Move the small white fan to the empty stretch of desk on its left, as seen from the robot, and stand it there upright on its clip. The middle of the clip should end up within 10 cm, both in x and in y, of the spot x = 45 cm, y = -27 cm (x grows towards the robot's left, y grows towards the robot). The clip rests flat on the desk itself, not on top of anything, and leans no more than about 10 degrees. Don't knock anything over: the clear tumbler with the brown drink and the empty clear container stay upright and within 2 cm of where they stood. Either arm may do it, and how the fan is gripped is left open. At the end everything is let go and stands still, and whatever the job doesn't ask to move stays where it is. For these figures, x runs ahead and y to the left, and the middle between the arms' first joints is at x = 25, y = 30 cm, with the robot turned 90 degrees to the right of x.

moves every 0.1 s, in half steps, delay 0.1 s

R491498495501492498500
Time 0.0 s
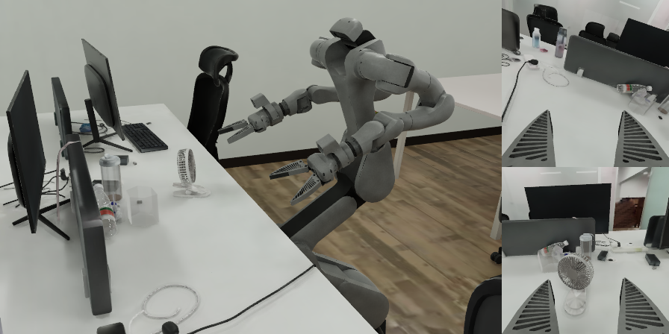C520 R469653761411535470469501595119e630613793 L518658637414539468455470584119e664610708

R484498490503486497500
R471490479504476495500
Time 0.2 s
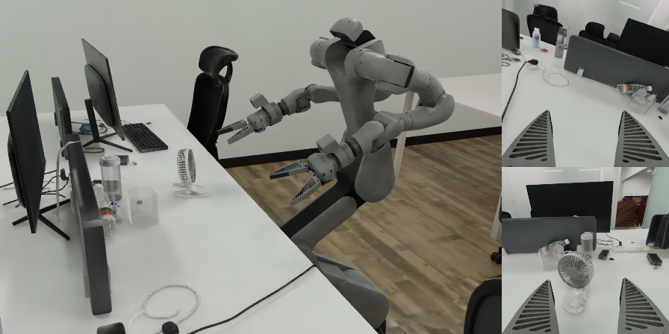C520 R469654761413537468466500594119e628616795 L518658637414539468455470584119e664610708

R465488475505470491500
R456482469505466493500
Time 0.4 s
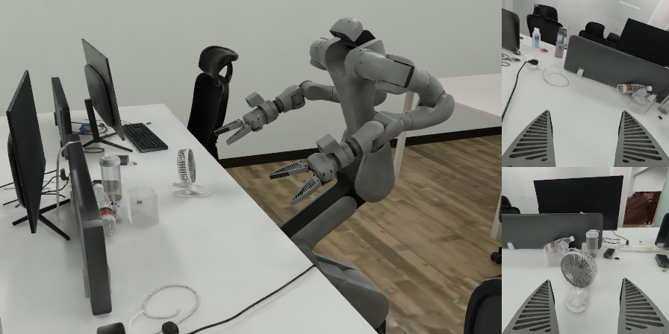C520 R466655760417541461457500590119e621624798 L518658637414539468455470584119e664610708

R453480466505462493500
R449484469507462492500e316572591
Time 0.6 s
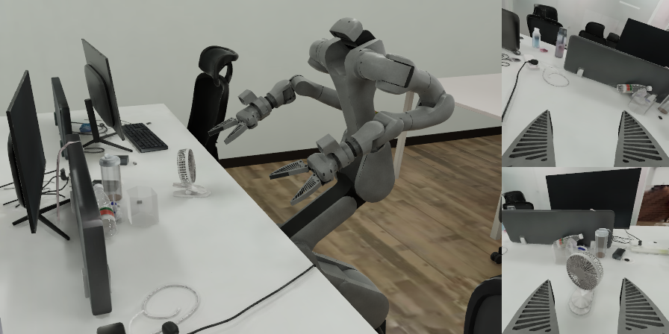C520 R463654757425545452446500584119e607635805 L518658637414539468455470584119e664610708

R449482471509462493500e317534596
R450484474509462493500
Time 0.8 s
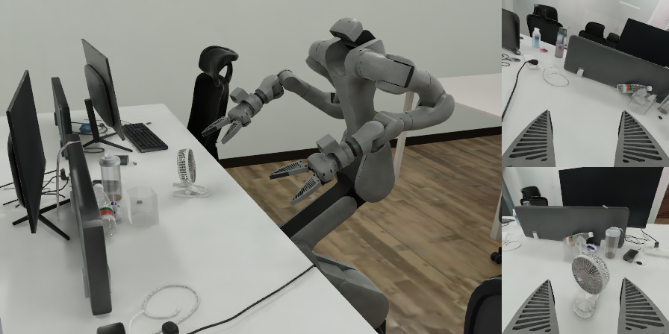C520 R458653754434548443435501576119e589642814 L518658637414539468455470584119e664610708

R451486476509462493500
R452488481509462493500
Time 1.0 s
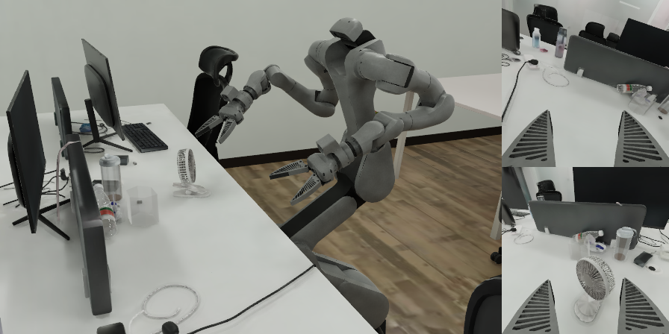C520 R454652751444552436425502567119e572642822 L518658637414539468455470584119e664610708

R452490479509462493500
R452486481509464493500
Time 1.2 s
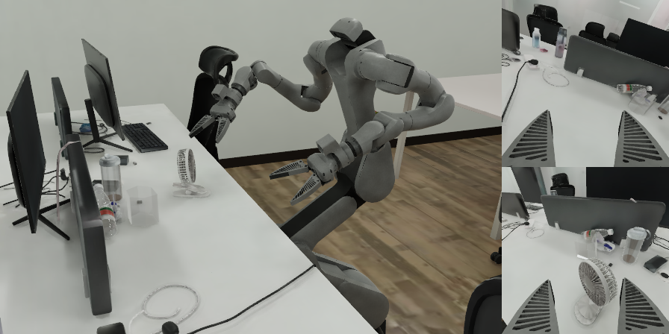C520 R450653749455556430417503556119e558637829 L518658637414539468455470584119e664610708

R451486482509464493500
R450486484508464494500
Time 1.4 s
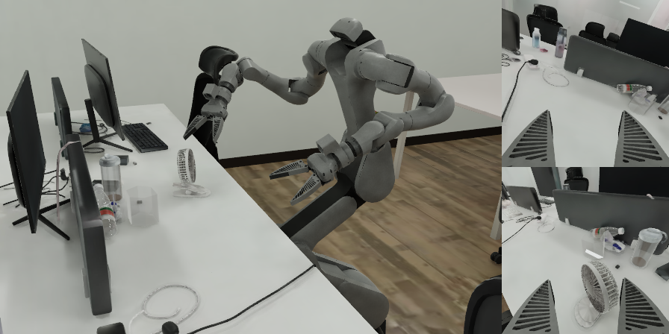C520 R447653746468560427410506544119e545631833 L518658637414539468455470584119e664610708

R451482489506468496500
R462478495504480499500e429434513
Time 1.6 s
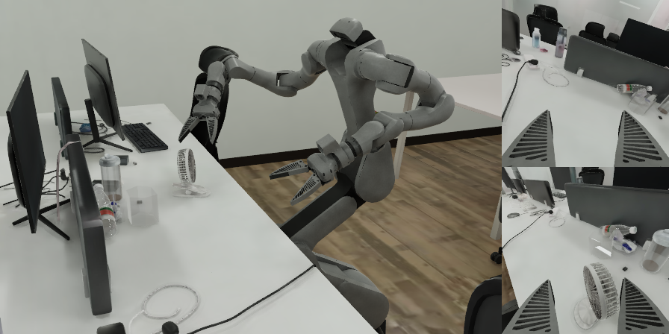C520 R444654744480563425406509532119e534624835 L518658637414539468455470584119e664610708

R463474497504484501500e442440509
R472490494505482498500
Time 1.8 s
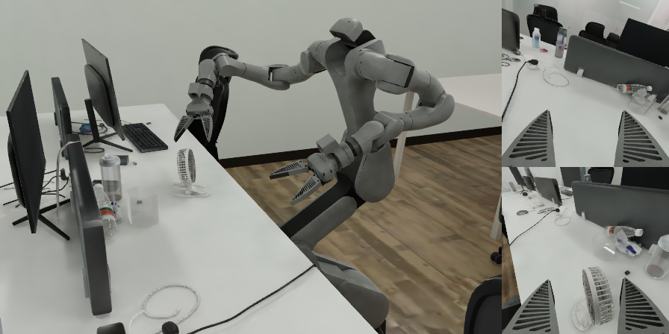C520 R441653743487564424404510525119e527618836 L518658637414539468455470584119e664610708

R467478497502484501500
R467472497501488503500
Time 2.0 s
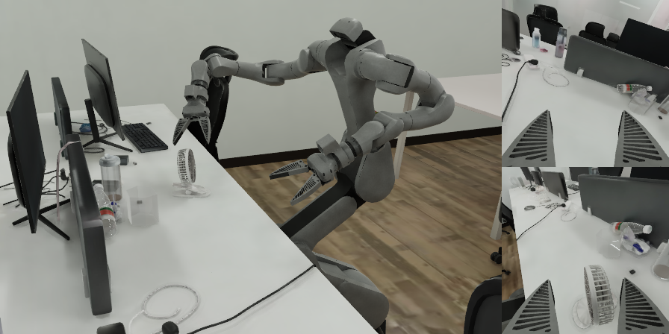C520 R440654743494565425403512519119e522614835 L518658637414539468455470584119e664610708

R473480497501492503500
R476482496501492503500
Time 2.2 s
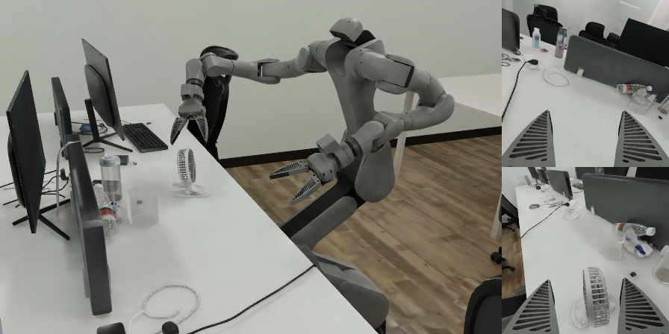C520 R438653742497566425402512515119e517613833 L518658637414539468455470584119e664610708

R480488495502490501500e470478489
R481484493500490500500e468476489
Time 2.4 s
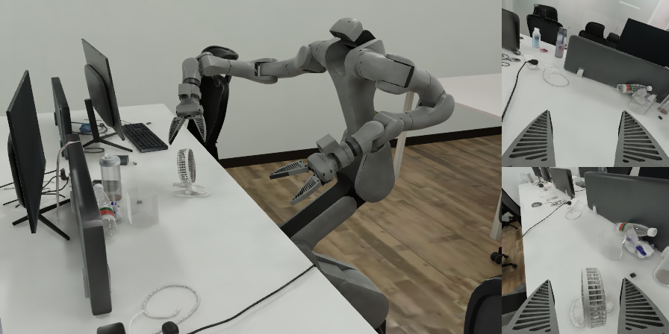C520 R438654742500567426402513512119e514612832 L518658637414539468455470584119e664610708

R476476496499492502500
R482482496
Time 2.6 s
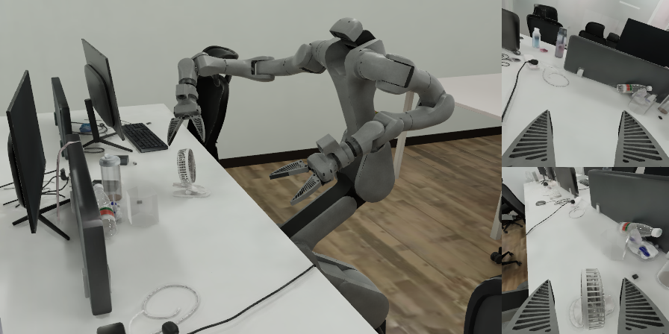C520 R436653742503567426401514508119e511610830 L518658637414539468455470584119e664610708

R491488497
hold
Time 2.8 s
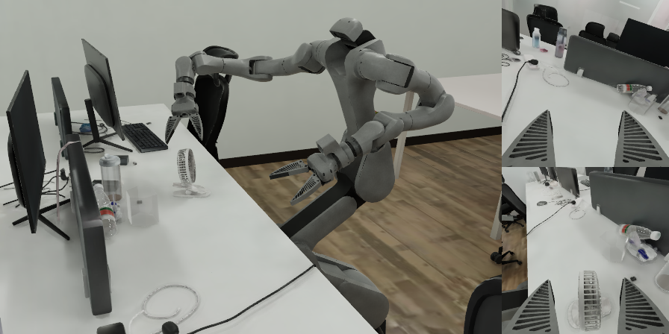C520 R435652741504567426401513507119e510609829 L518658637414539468455470584119e664610708

hold
hold
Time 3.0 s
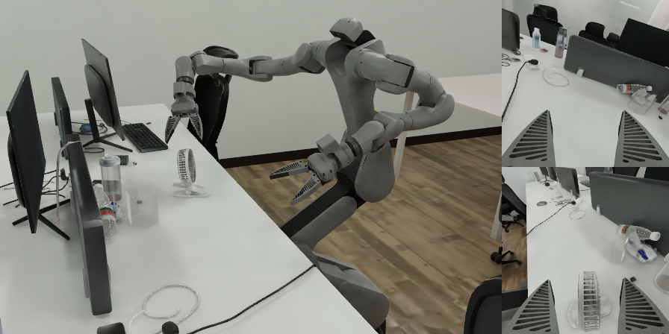C520 R435651741504567426401513507119e510609829 L518658637414539468455470584119e664610708

R501518498499500502494
R501538498499500502494
R505552498500500500490
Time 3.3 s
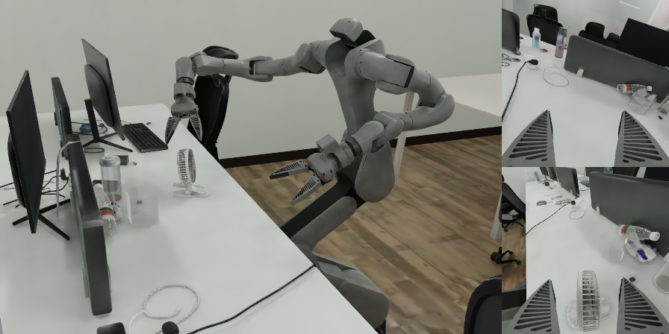C520 R435653741503567426401512507114e510610829 L518658637414539468455470584119e664610708

R505552498501500498492e509504505
R505548498e508500507
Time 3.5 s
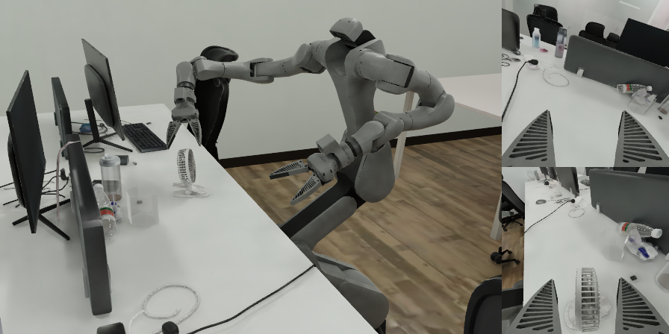C520 R435659741503567426401513507106e511611829 L518658637414539468455470584119e664610708

R496516501
R496512499499502502493
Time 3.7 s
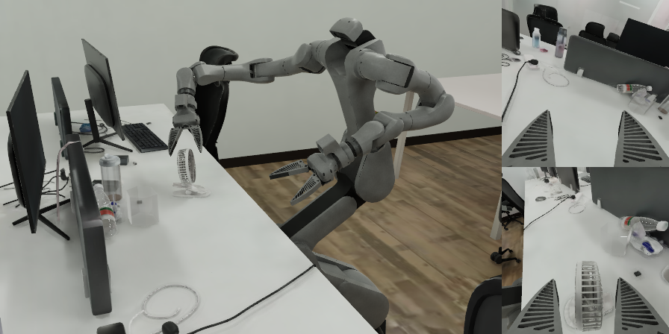C520 R436663741504567426401513507105e512612830 L518658637414539468455470584119e664610708

R501518498500500500493
R505520498
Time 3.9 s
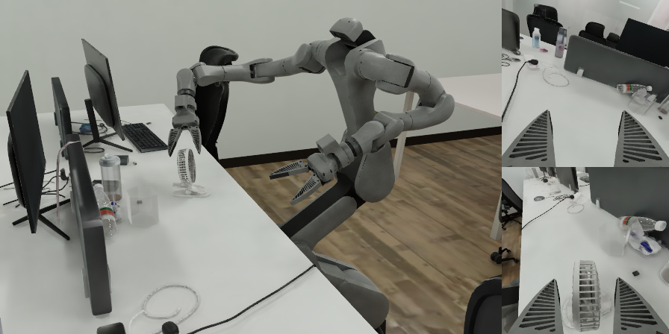C520 R435664741503567426401512507099e512612830 L518658637414539468455470584119e664610708

R503518497
R501514498e504494506
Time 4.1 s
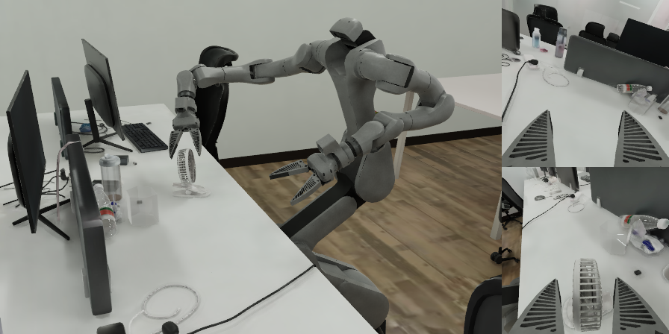C520 R435666740503567426401513507097e512612829 L518658637414539468455470584119e664610708

R502512501e504492508
R493498502499502502493
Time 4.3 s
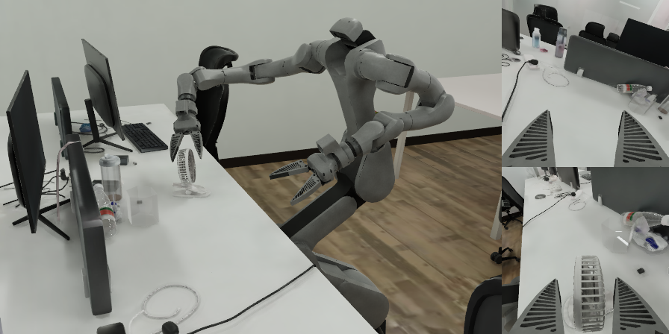C520 R436669740504567426401513506097e513612830 L518658637414539468455470584119e664610708

R496502499497502501493
R501508498
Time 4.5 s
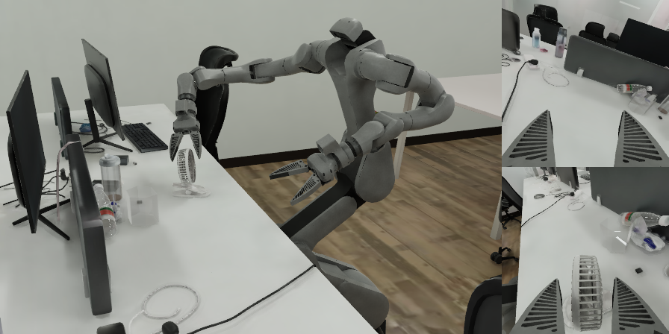C520 R436669740503567426401513507091e513612830 L518658637414539468455470584119e664610708

R500510500
R501504498500500500492
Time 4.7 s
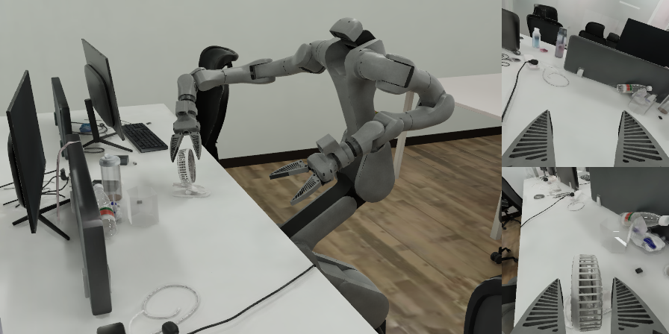C520 R436669740503567426401512507089e513612830 L518658637414539468455470584119e664610708

R501502498500500500492
R501502498500500500484
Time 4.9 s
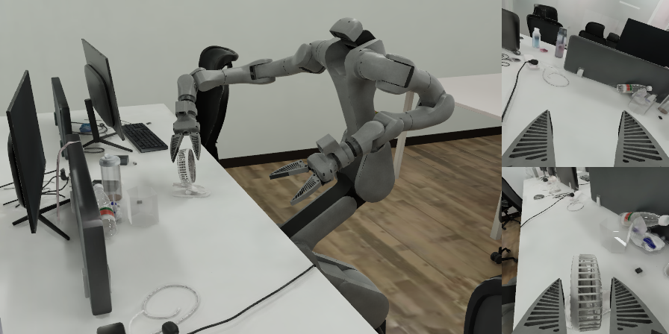C520 R436669740503567426401512507083e513612830 L518658637414539468455470584119e664610708

R501502498500500500484
R501502498500500500484
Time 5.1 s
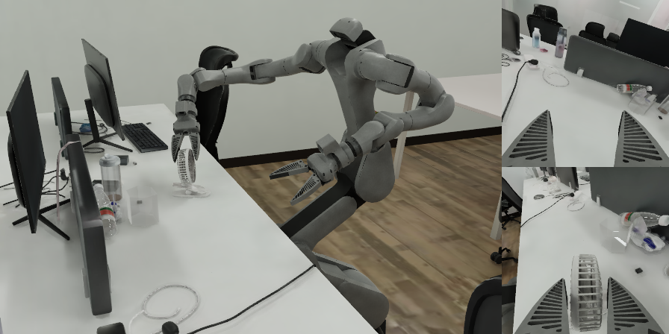C520 R436669740503567426401512507069e513612830 L518658637414539468455470584119e664610708

R500502500500500500484
R500500500500500500484
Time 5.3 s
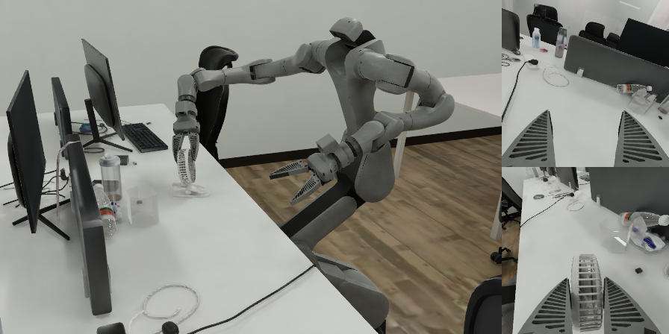C520 R436670740503567426401512507058e513612830 L518658637414539468455470584119e664610708

R500500500500500500484
R500500500500500500492
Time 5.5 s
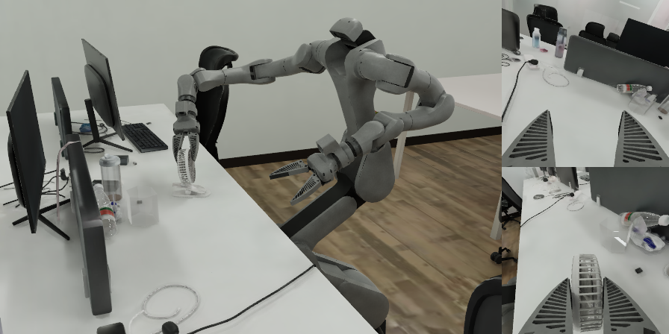C520 R436670740503567426401512507057e513612830 L518658637414539468455470584119e664610708

R500500500500500500492
R500500500500500500492
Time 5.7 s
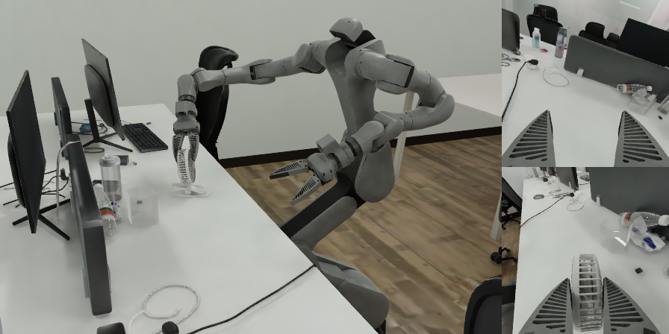C520 R436670740503567426401512507057e513612830 L518658637414539468455470584119e664610708

hold
hold
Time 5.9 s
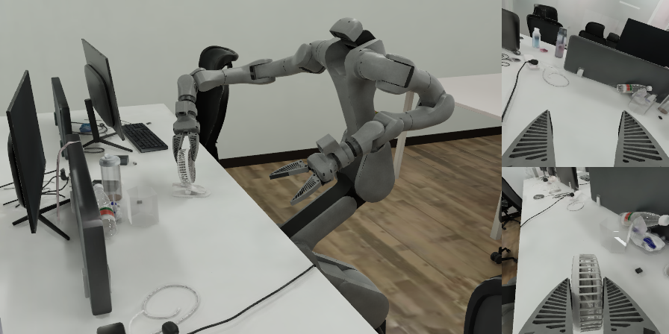C520 R436670740503567426401512507057e513612830 L518658637414539468455470584119e664610708

hold
R500486500
R500470500
R501452496
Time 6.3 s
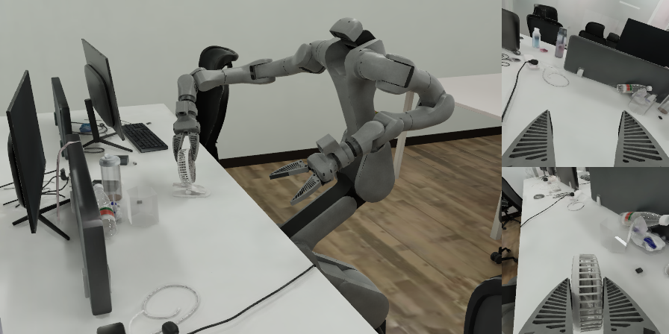C520 R436669740503567426401513507057e513612830 L518658637414539468455470584119e664610708

R500438487
R501458492
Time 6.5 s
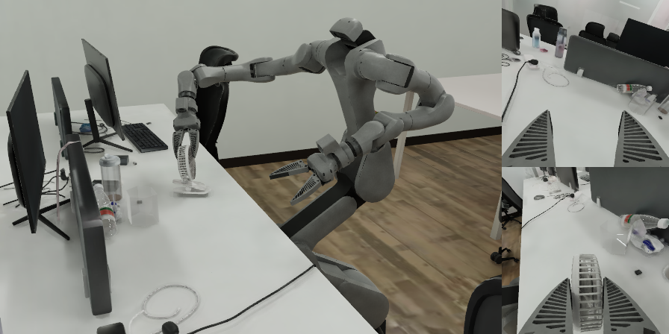C520 R436665740503567426401513507057e513611831 L518658637414539468455470584119e664610708

R499478496
R500488500
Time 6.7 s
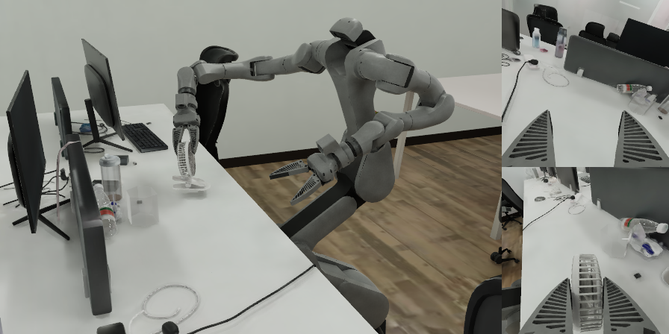C520 R436662739503567426401512507057e512609831 L518658637414539468455470584119e664610708

R499488497
R499488497
R501490498
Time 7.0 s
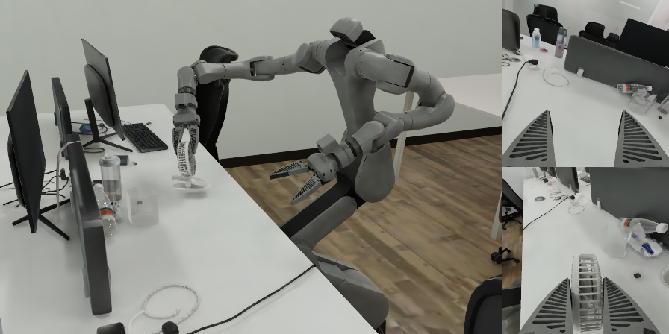C520 R436662739503567426401512507057e512609831 L518658637414539468455470584119e664610708

R501494498
hold
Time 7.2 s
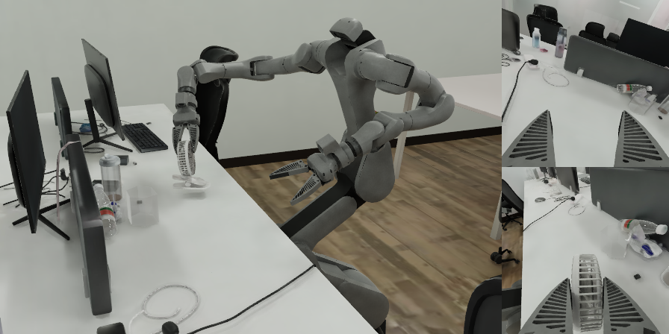C520 R436661739503567426401512507057e512609831 L518658637414539468455470584119e664610708

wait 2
R503498486
R506498472
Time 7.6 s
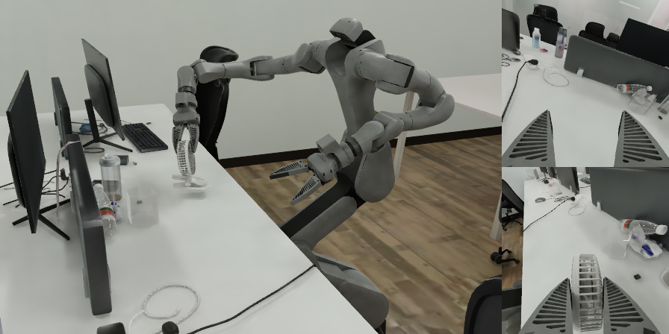C520 R436661739503567426401512507057e512609831 L518658637414539468455470584119e664610708

R509496450500504500490
R512496436
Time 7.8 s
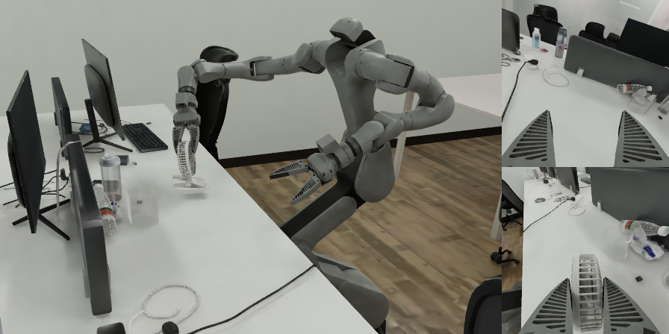C520 R437661735502567426401513508057e511610830 L518658637414539468455470584119e664610708

R516496425500504500490
R516496419500504500490
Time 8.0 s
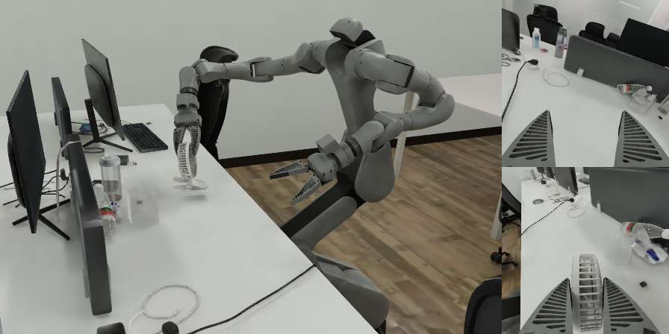C520 R438660729501567426401513510057e511611829 L518658637414539468455470584119e664610708

R520496414498504499490
R518494413497504501490
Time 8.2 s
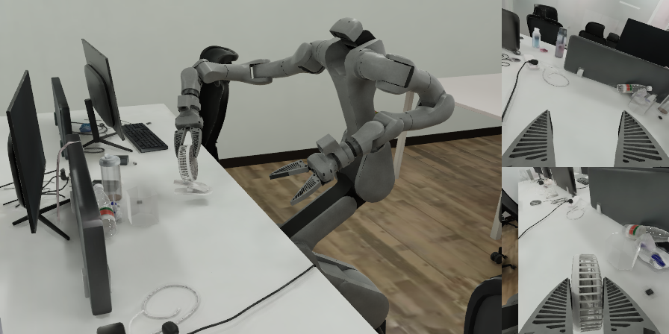C520 R440660721500567426402513512057e509613826 L518658637414539468455470584119e664610708

R520496414499504502490
R520496414500504500490
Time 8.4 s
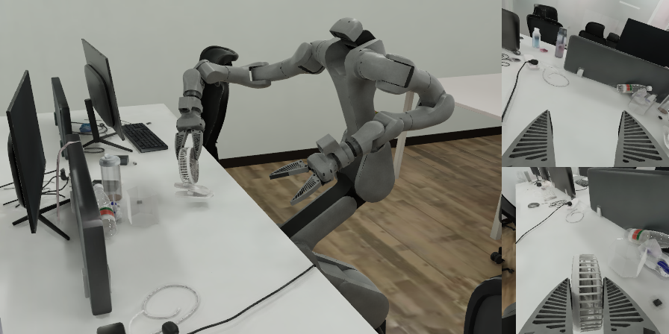C520 R441660713498567426402512514057e508616822 L518658637414539468455470584119e664610708

R519494411498504499490
R517492411497504501490
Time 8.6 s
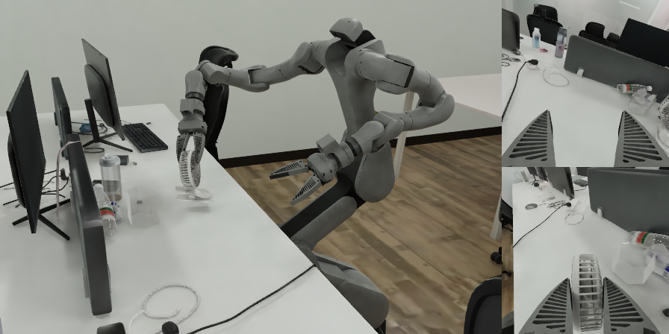C520 R443660704497567426402513516057e506618818 L518658637414539468455470584119e664610708

R522494410499504502490
R522494410500504500490
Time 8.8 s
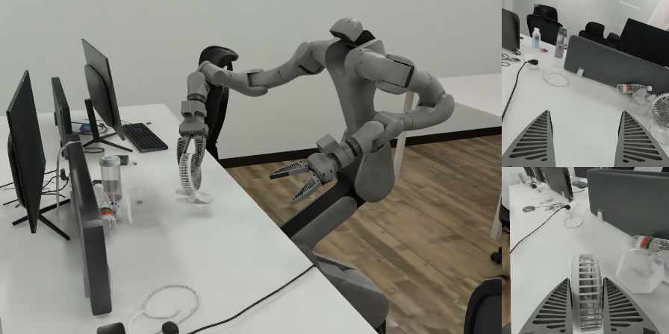C520 R444660696495567426402512518057e504621812 L518658637414539468455470584119e664610708

R522492410
R520492409497504501490
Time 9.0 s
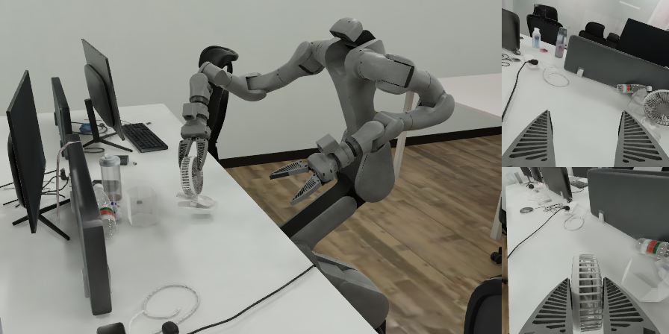C520 R447660688494568427403513520057e503624805 L518658637414539468455470584119e664610708

R517494411
R523494411498504499490
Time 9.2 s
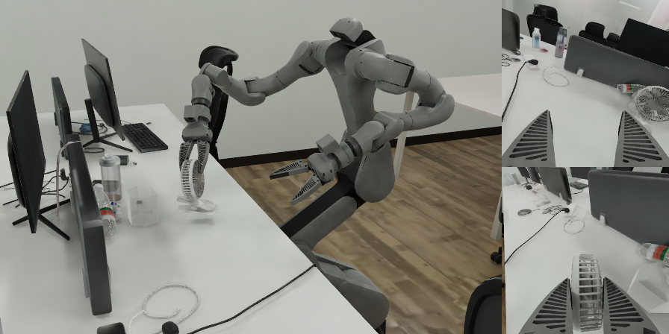C520 R448659679492567427403512521057e502626797 L518658637414539468455470584119e664610708

R519494411
R520496409498504499490e496504428
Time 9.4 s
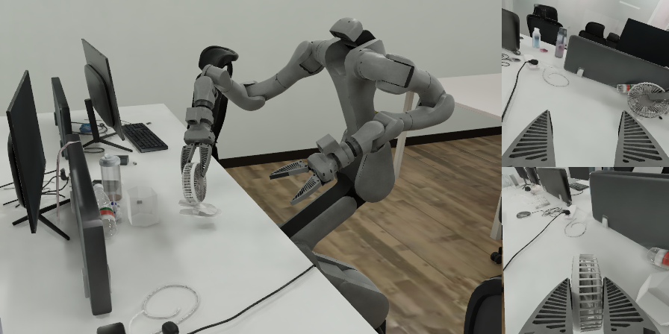C520 R450659671492567427403513523057e502628789 L518658637414539468455470584119e664610708

R515498412499506502490e499500432
R513494416499506502490
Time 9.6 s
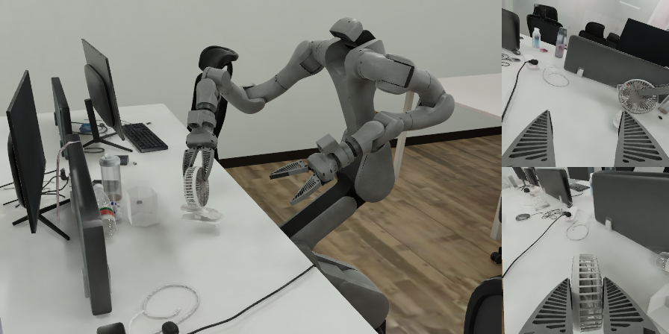C520 R452660662490567427404513525057e502629782 L518658637414539468455470584119e664610708

R516496412497504501490
R522502410498504499490
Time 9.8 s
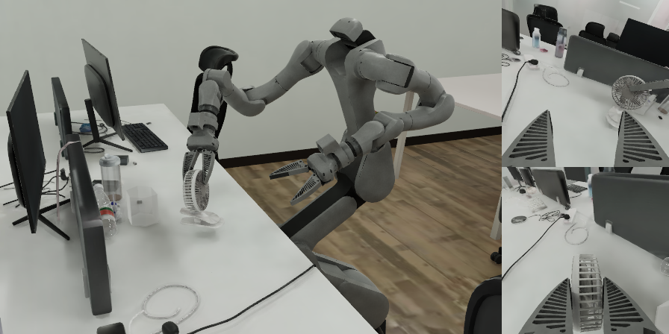C520 R453660654489567427404513527057e503629775 L518658637414539468455470584119e664610708

R516508414
R518510415499504502490e507488445
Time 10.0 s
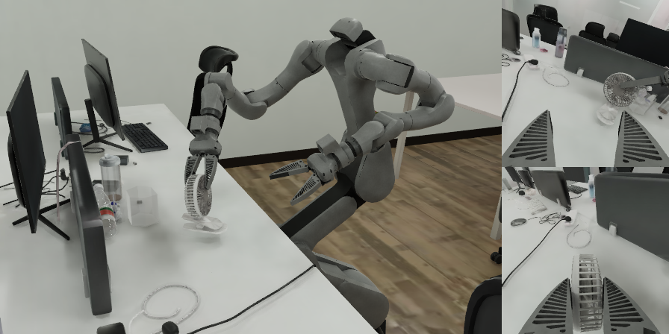C520 R456661646488567427405513528057e504630768 L518658637414539468455470584119e664610708

R510516429499506502490e502490465
R501518445499506502490
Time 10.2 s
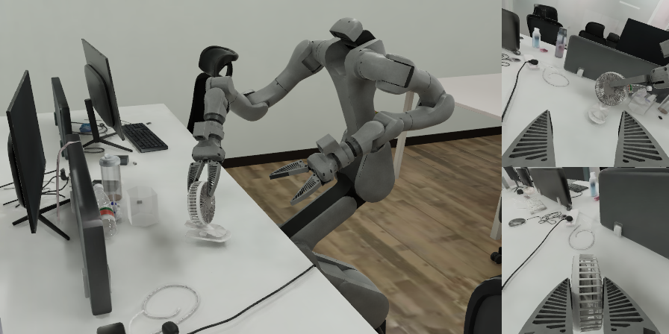C520 R458663638487568428405513529057e505629763 L518658637414539468455470584119e664610708

R498524465
R501526479
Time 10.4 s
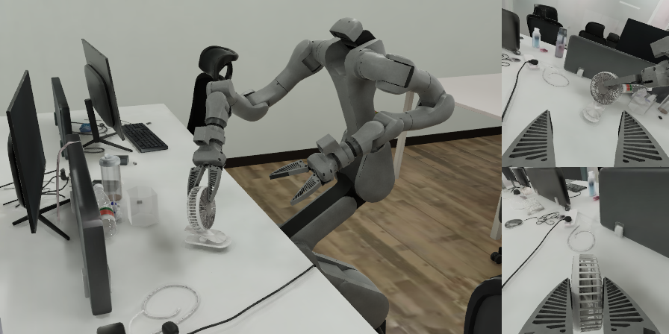C520 R459666634486568428406513531057e506629760 L518658637414539468455470584119e664610708

R494518492e495500515
R497514497e489498517
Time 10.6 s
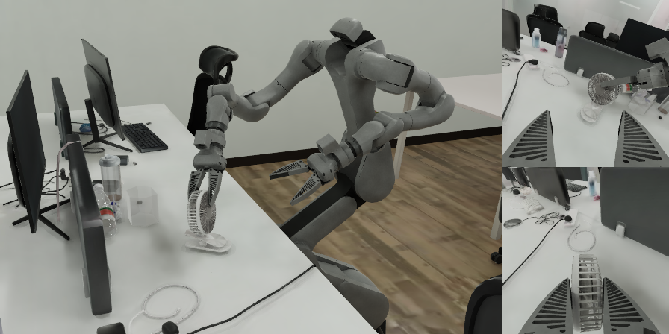C520 R459668632486568428406513531057e506629760 L518658637414539468455470584119e664610708

R485502501
R487498500
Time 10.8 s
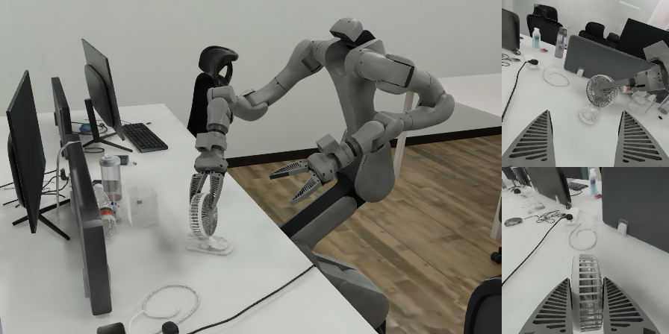C520 R459669632486568428406513531057e505629761 L518658637414539468455470584119e664610708

R495498496
R497498497
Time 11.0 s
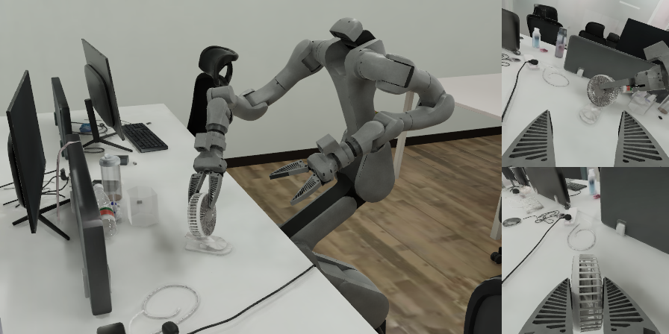C520 R459670632485568428406513531057e505629762 L518658637414539468455470584119e664610708

R497498497
R497498497
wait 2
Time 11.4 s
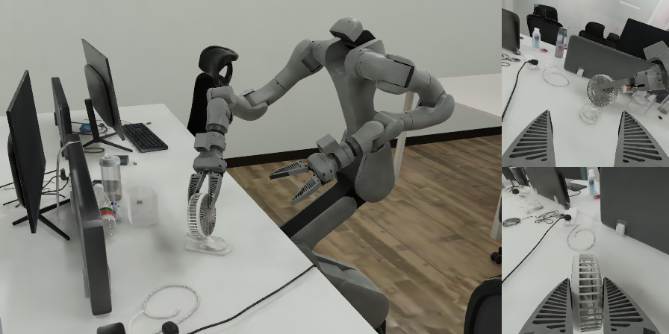C520 R458669632485567428406513531057e505628762 L518658637414539468455470584119e664610708

hold
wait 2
R498500499499500502527
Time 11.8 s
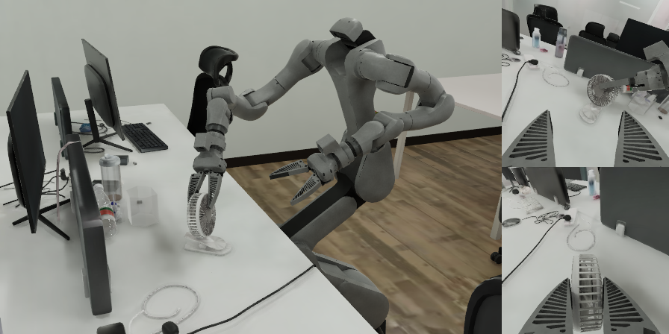C520 R458669632485567428406513531057e505628762 L518658637414539468455470584119e664610708

R500500500500500500527
R499502502500500500517
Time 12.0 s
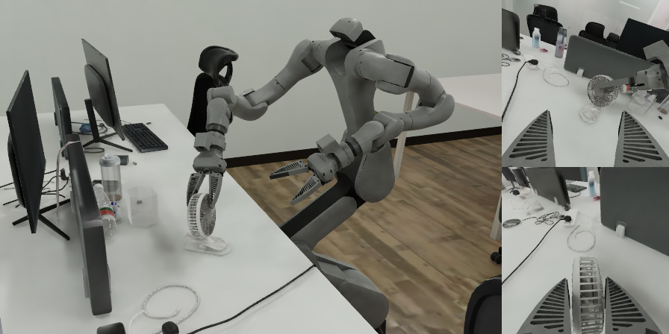C520 R458669631485567427406513531072e505628762 L518658637414539468455470584119e664610708

R499504504
R501504504
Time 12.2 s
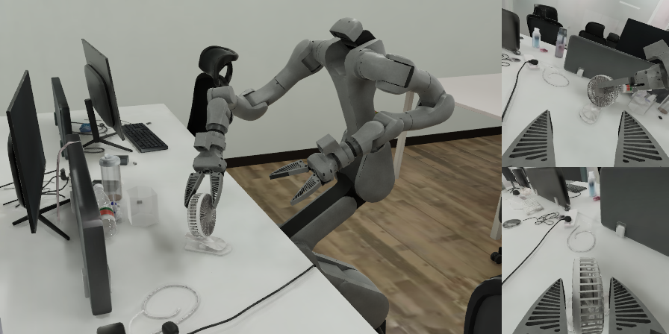C520 R458669631485567427406513531081e505628762 L518658637414539468455470584119e664610708

R499502502
hold
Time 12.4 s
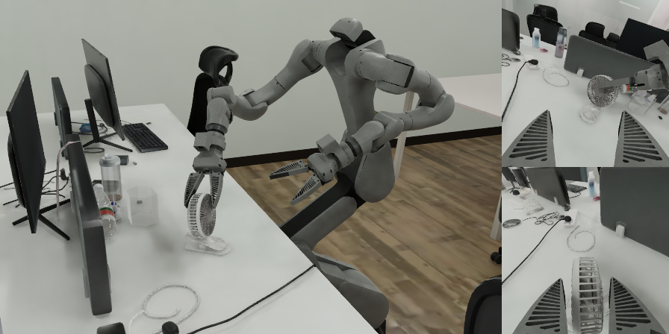C520 R458669631485567427406513531081e505628762 L518658637414539468455470584119e664610708

R502478507500500500516
R504454512500500500516
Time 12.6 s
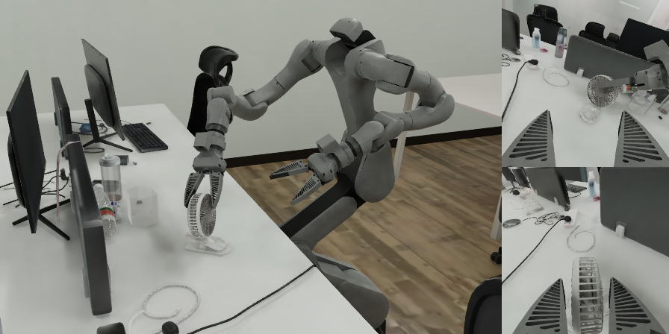C520 R458668632485567427406512531085e505628762 L518658637414539468455470584119e664610708

R510426520500498500514
R512408526500498500508e473472499
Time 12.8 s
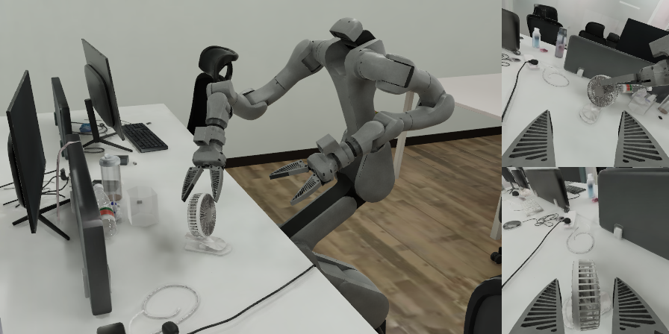C520 R458663634484567427406512532097e504627761 L518658637414539468455470584119e664610708

R510416525500498500510e473472503
R499434527499500502508
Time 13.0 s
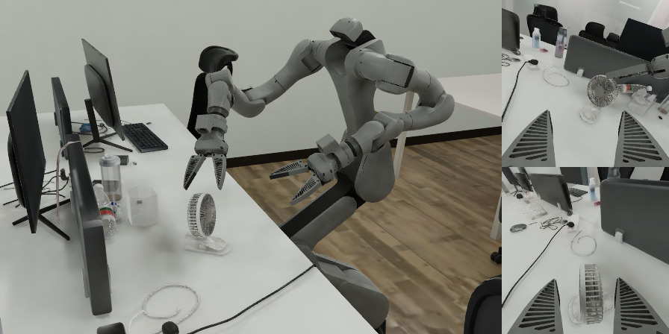C520 R460654636486567427406513531103e502625761 L518658637414539468455470584119e664610708

R501466515
R508490503
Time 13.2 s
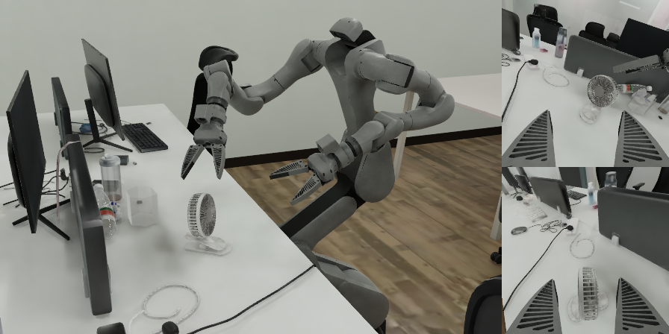C520 R459648639485567427406513531108e500623761 L518658637414539468455470584119e664610708

R509498499
R507498498
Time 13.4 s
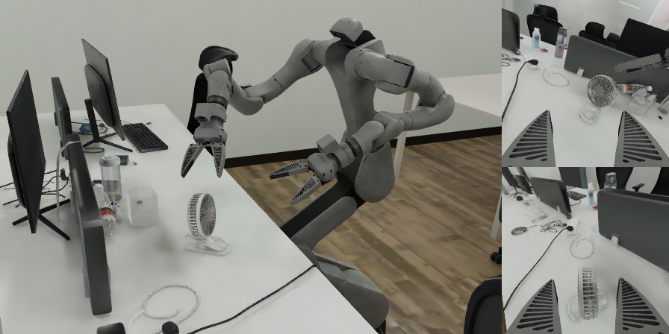C520 R459648639484567427406512531108e500623761 L518658637414539468455470584119e664610708

R507498498
R507498498
R505498498
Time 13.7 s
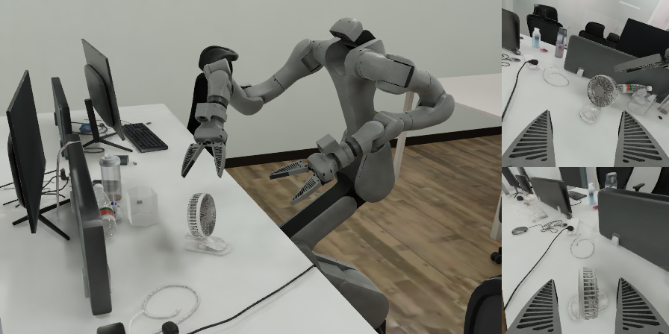C520 R459648639485567427406513531108e500623761 L518658637414539468455470584119e664610708

hold
hold
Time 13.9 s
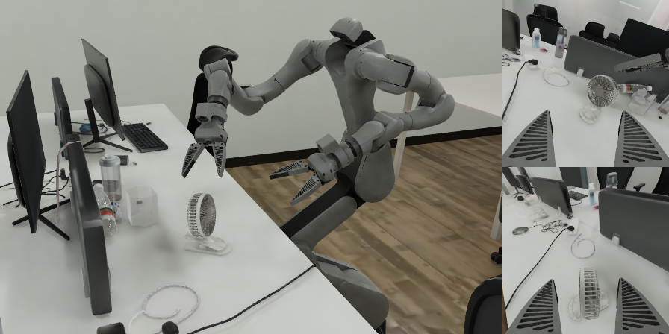C520 R460648639485567427406513531108e500623761 L518658637414539468455470584119e664610708

hold
hold
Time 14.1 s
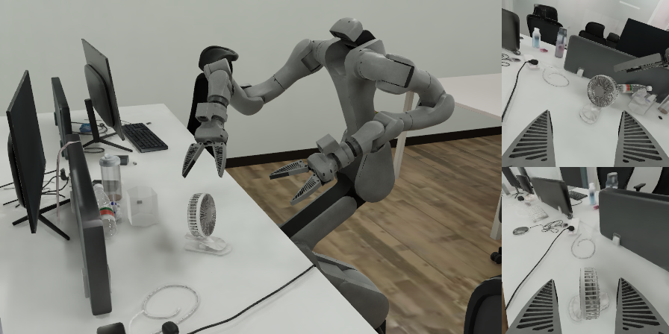C520 R460647639485567427406513531108e500623761 L518658637414539468455470584119e664610708

hold
hold
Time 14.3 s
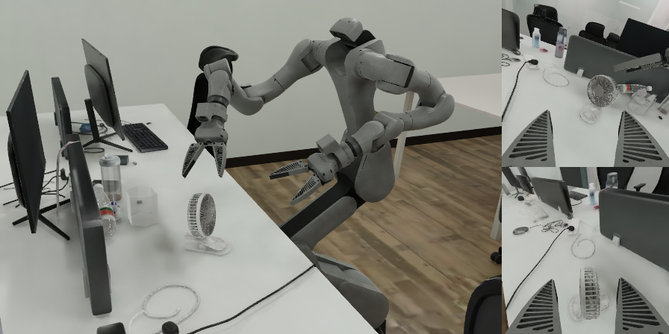C520 R460647639485567427406513531108e500623761 L518658637414539468455470584119e664610708

hold
hold
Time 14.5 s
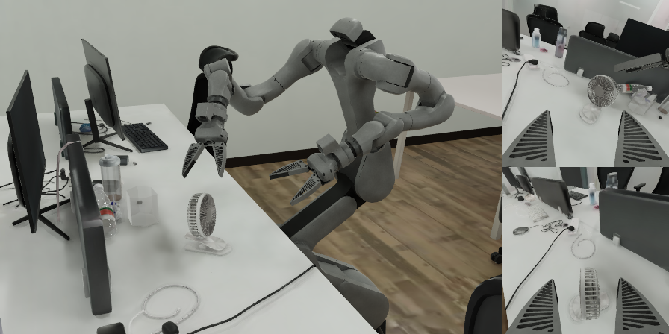C520 R460647639485567427406513531108e500623761 L518658637414539468455470584119e664610708

hold
hold
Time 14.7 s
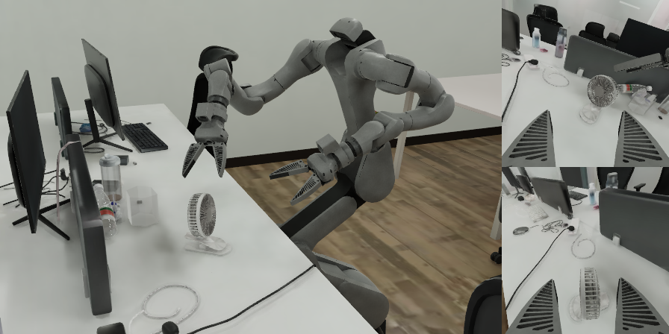C520 R460647639485567427406513531108e500623761 L518658637414539468455470584119e664610708

hold
hold
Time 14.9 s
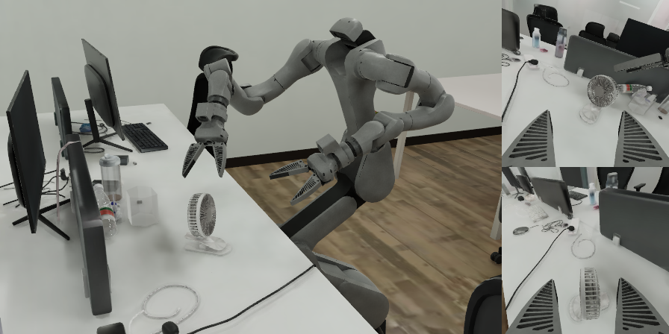C520 R460647639485567427406513531108e500623761 L518658637414539468455470584119e664610708

hold
hold
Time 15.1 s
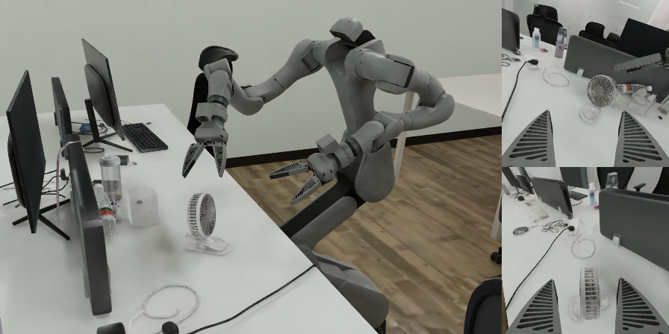C520 R460647639485567427406513531108e500623761 L518658637414539468455470584119e664610708

done
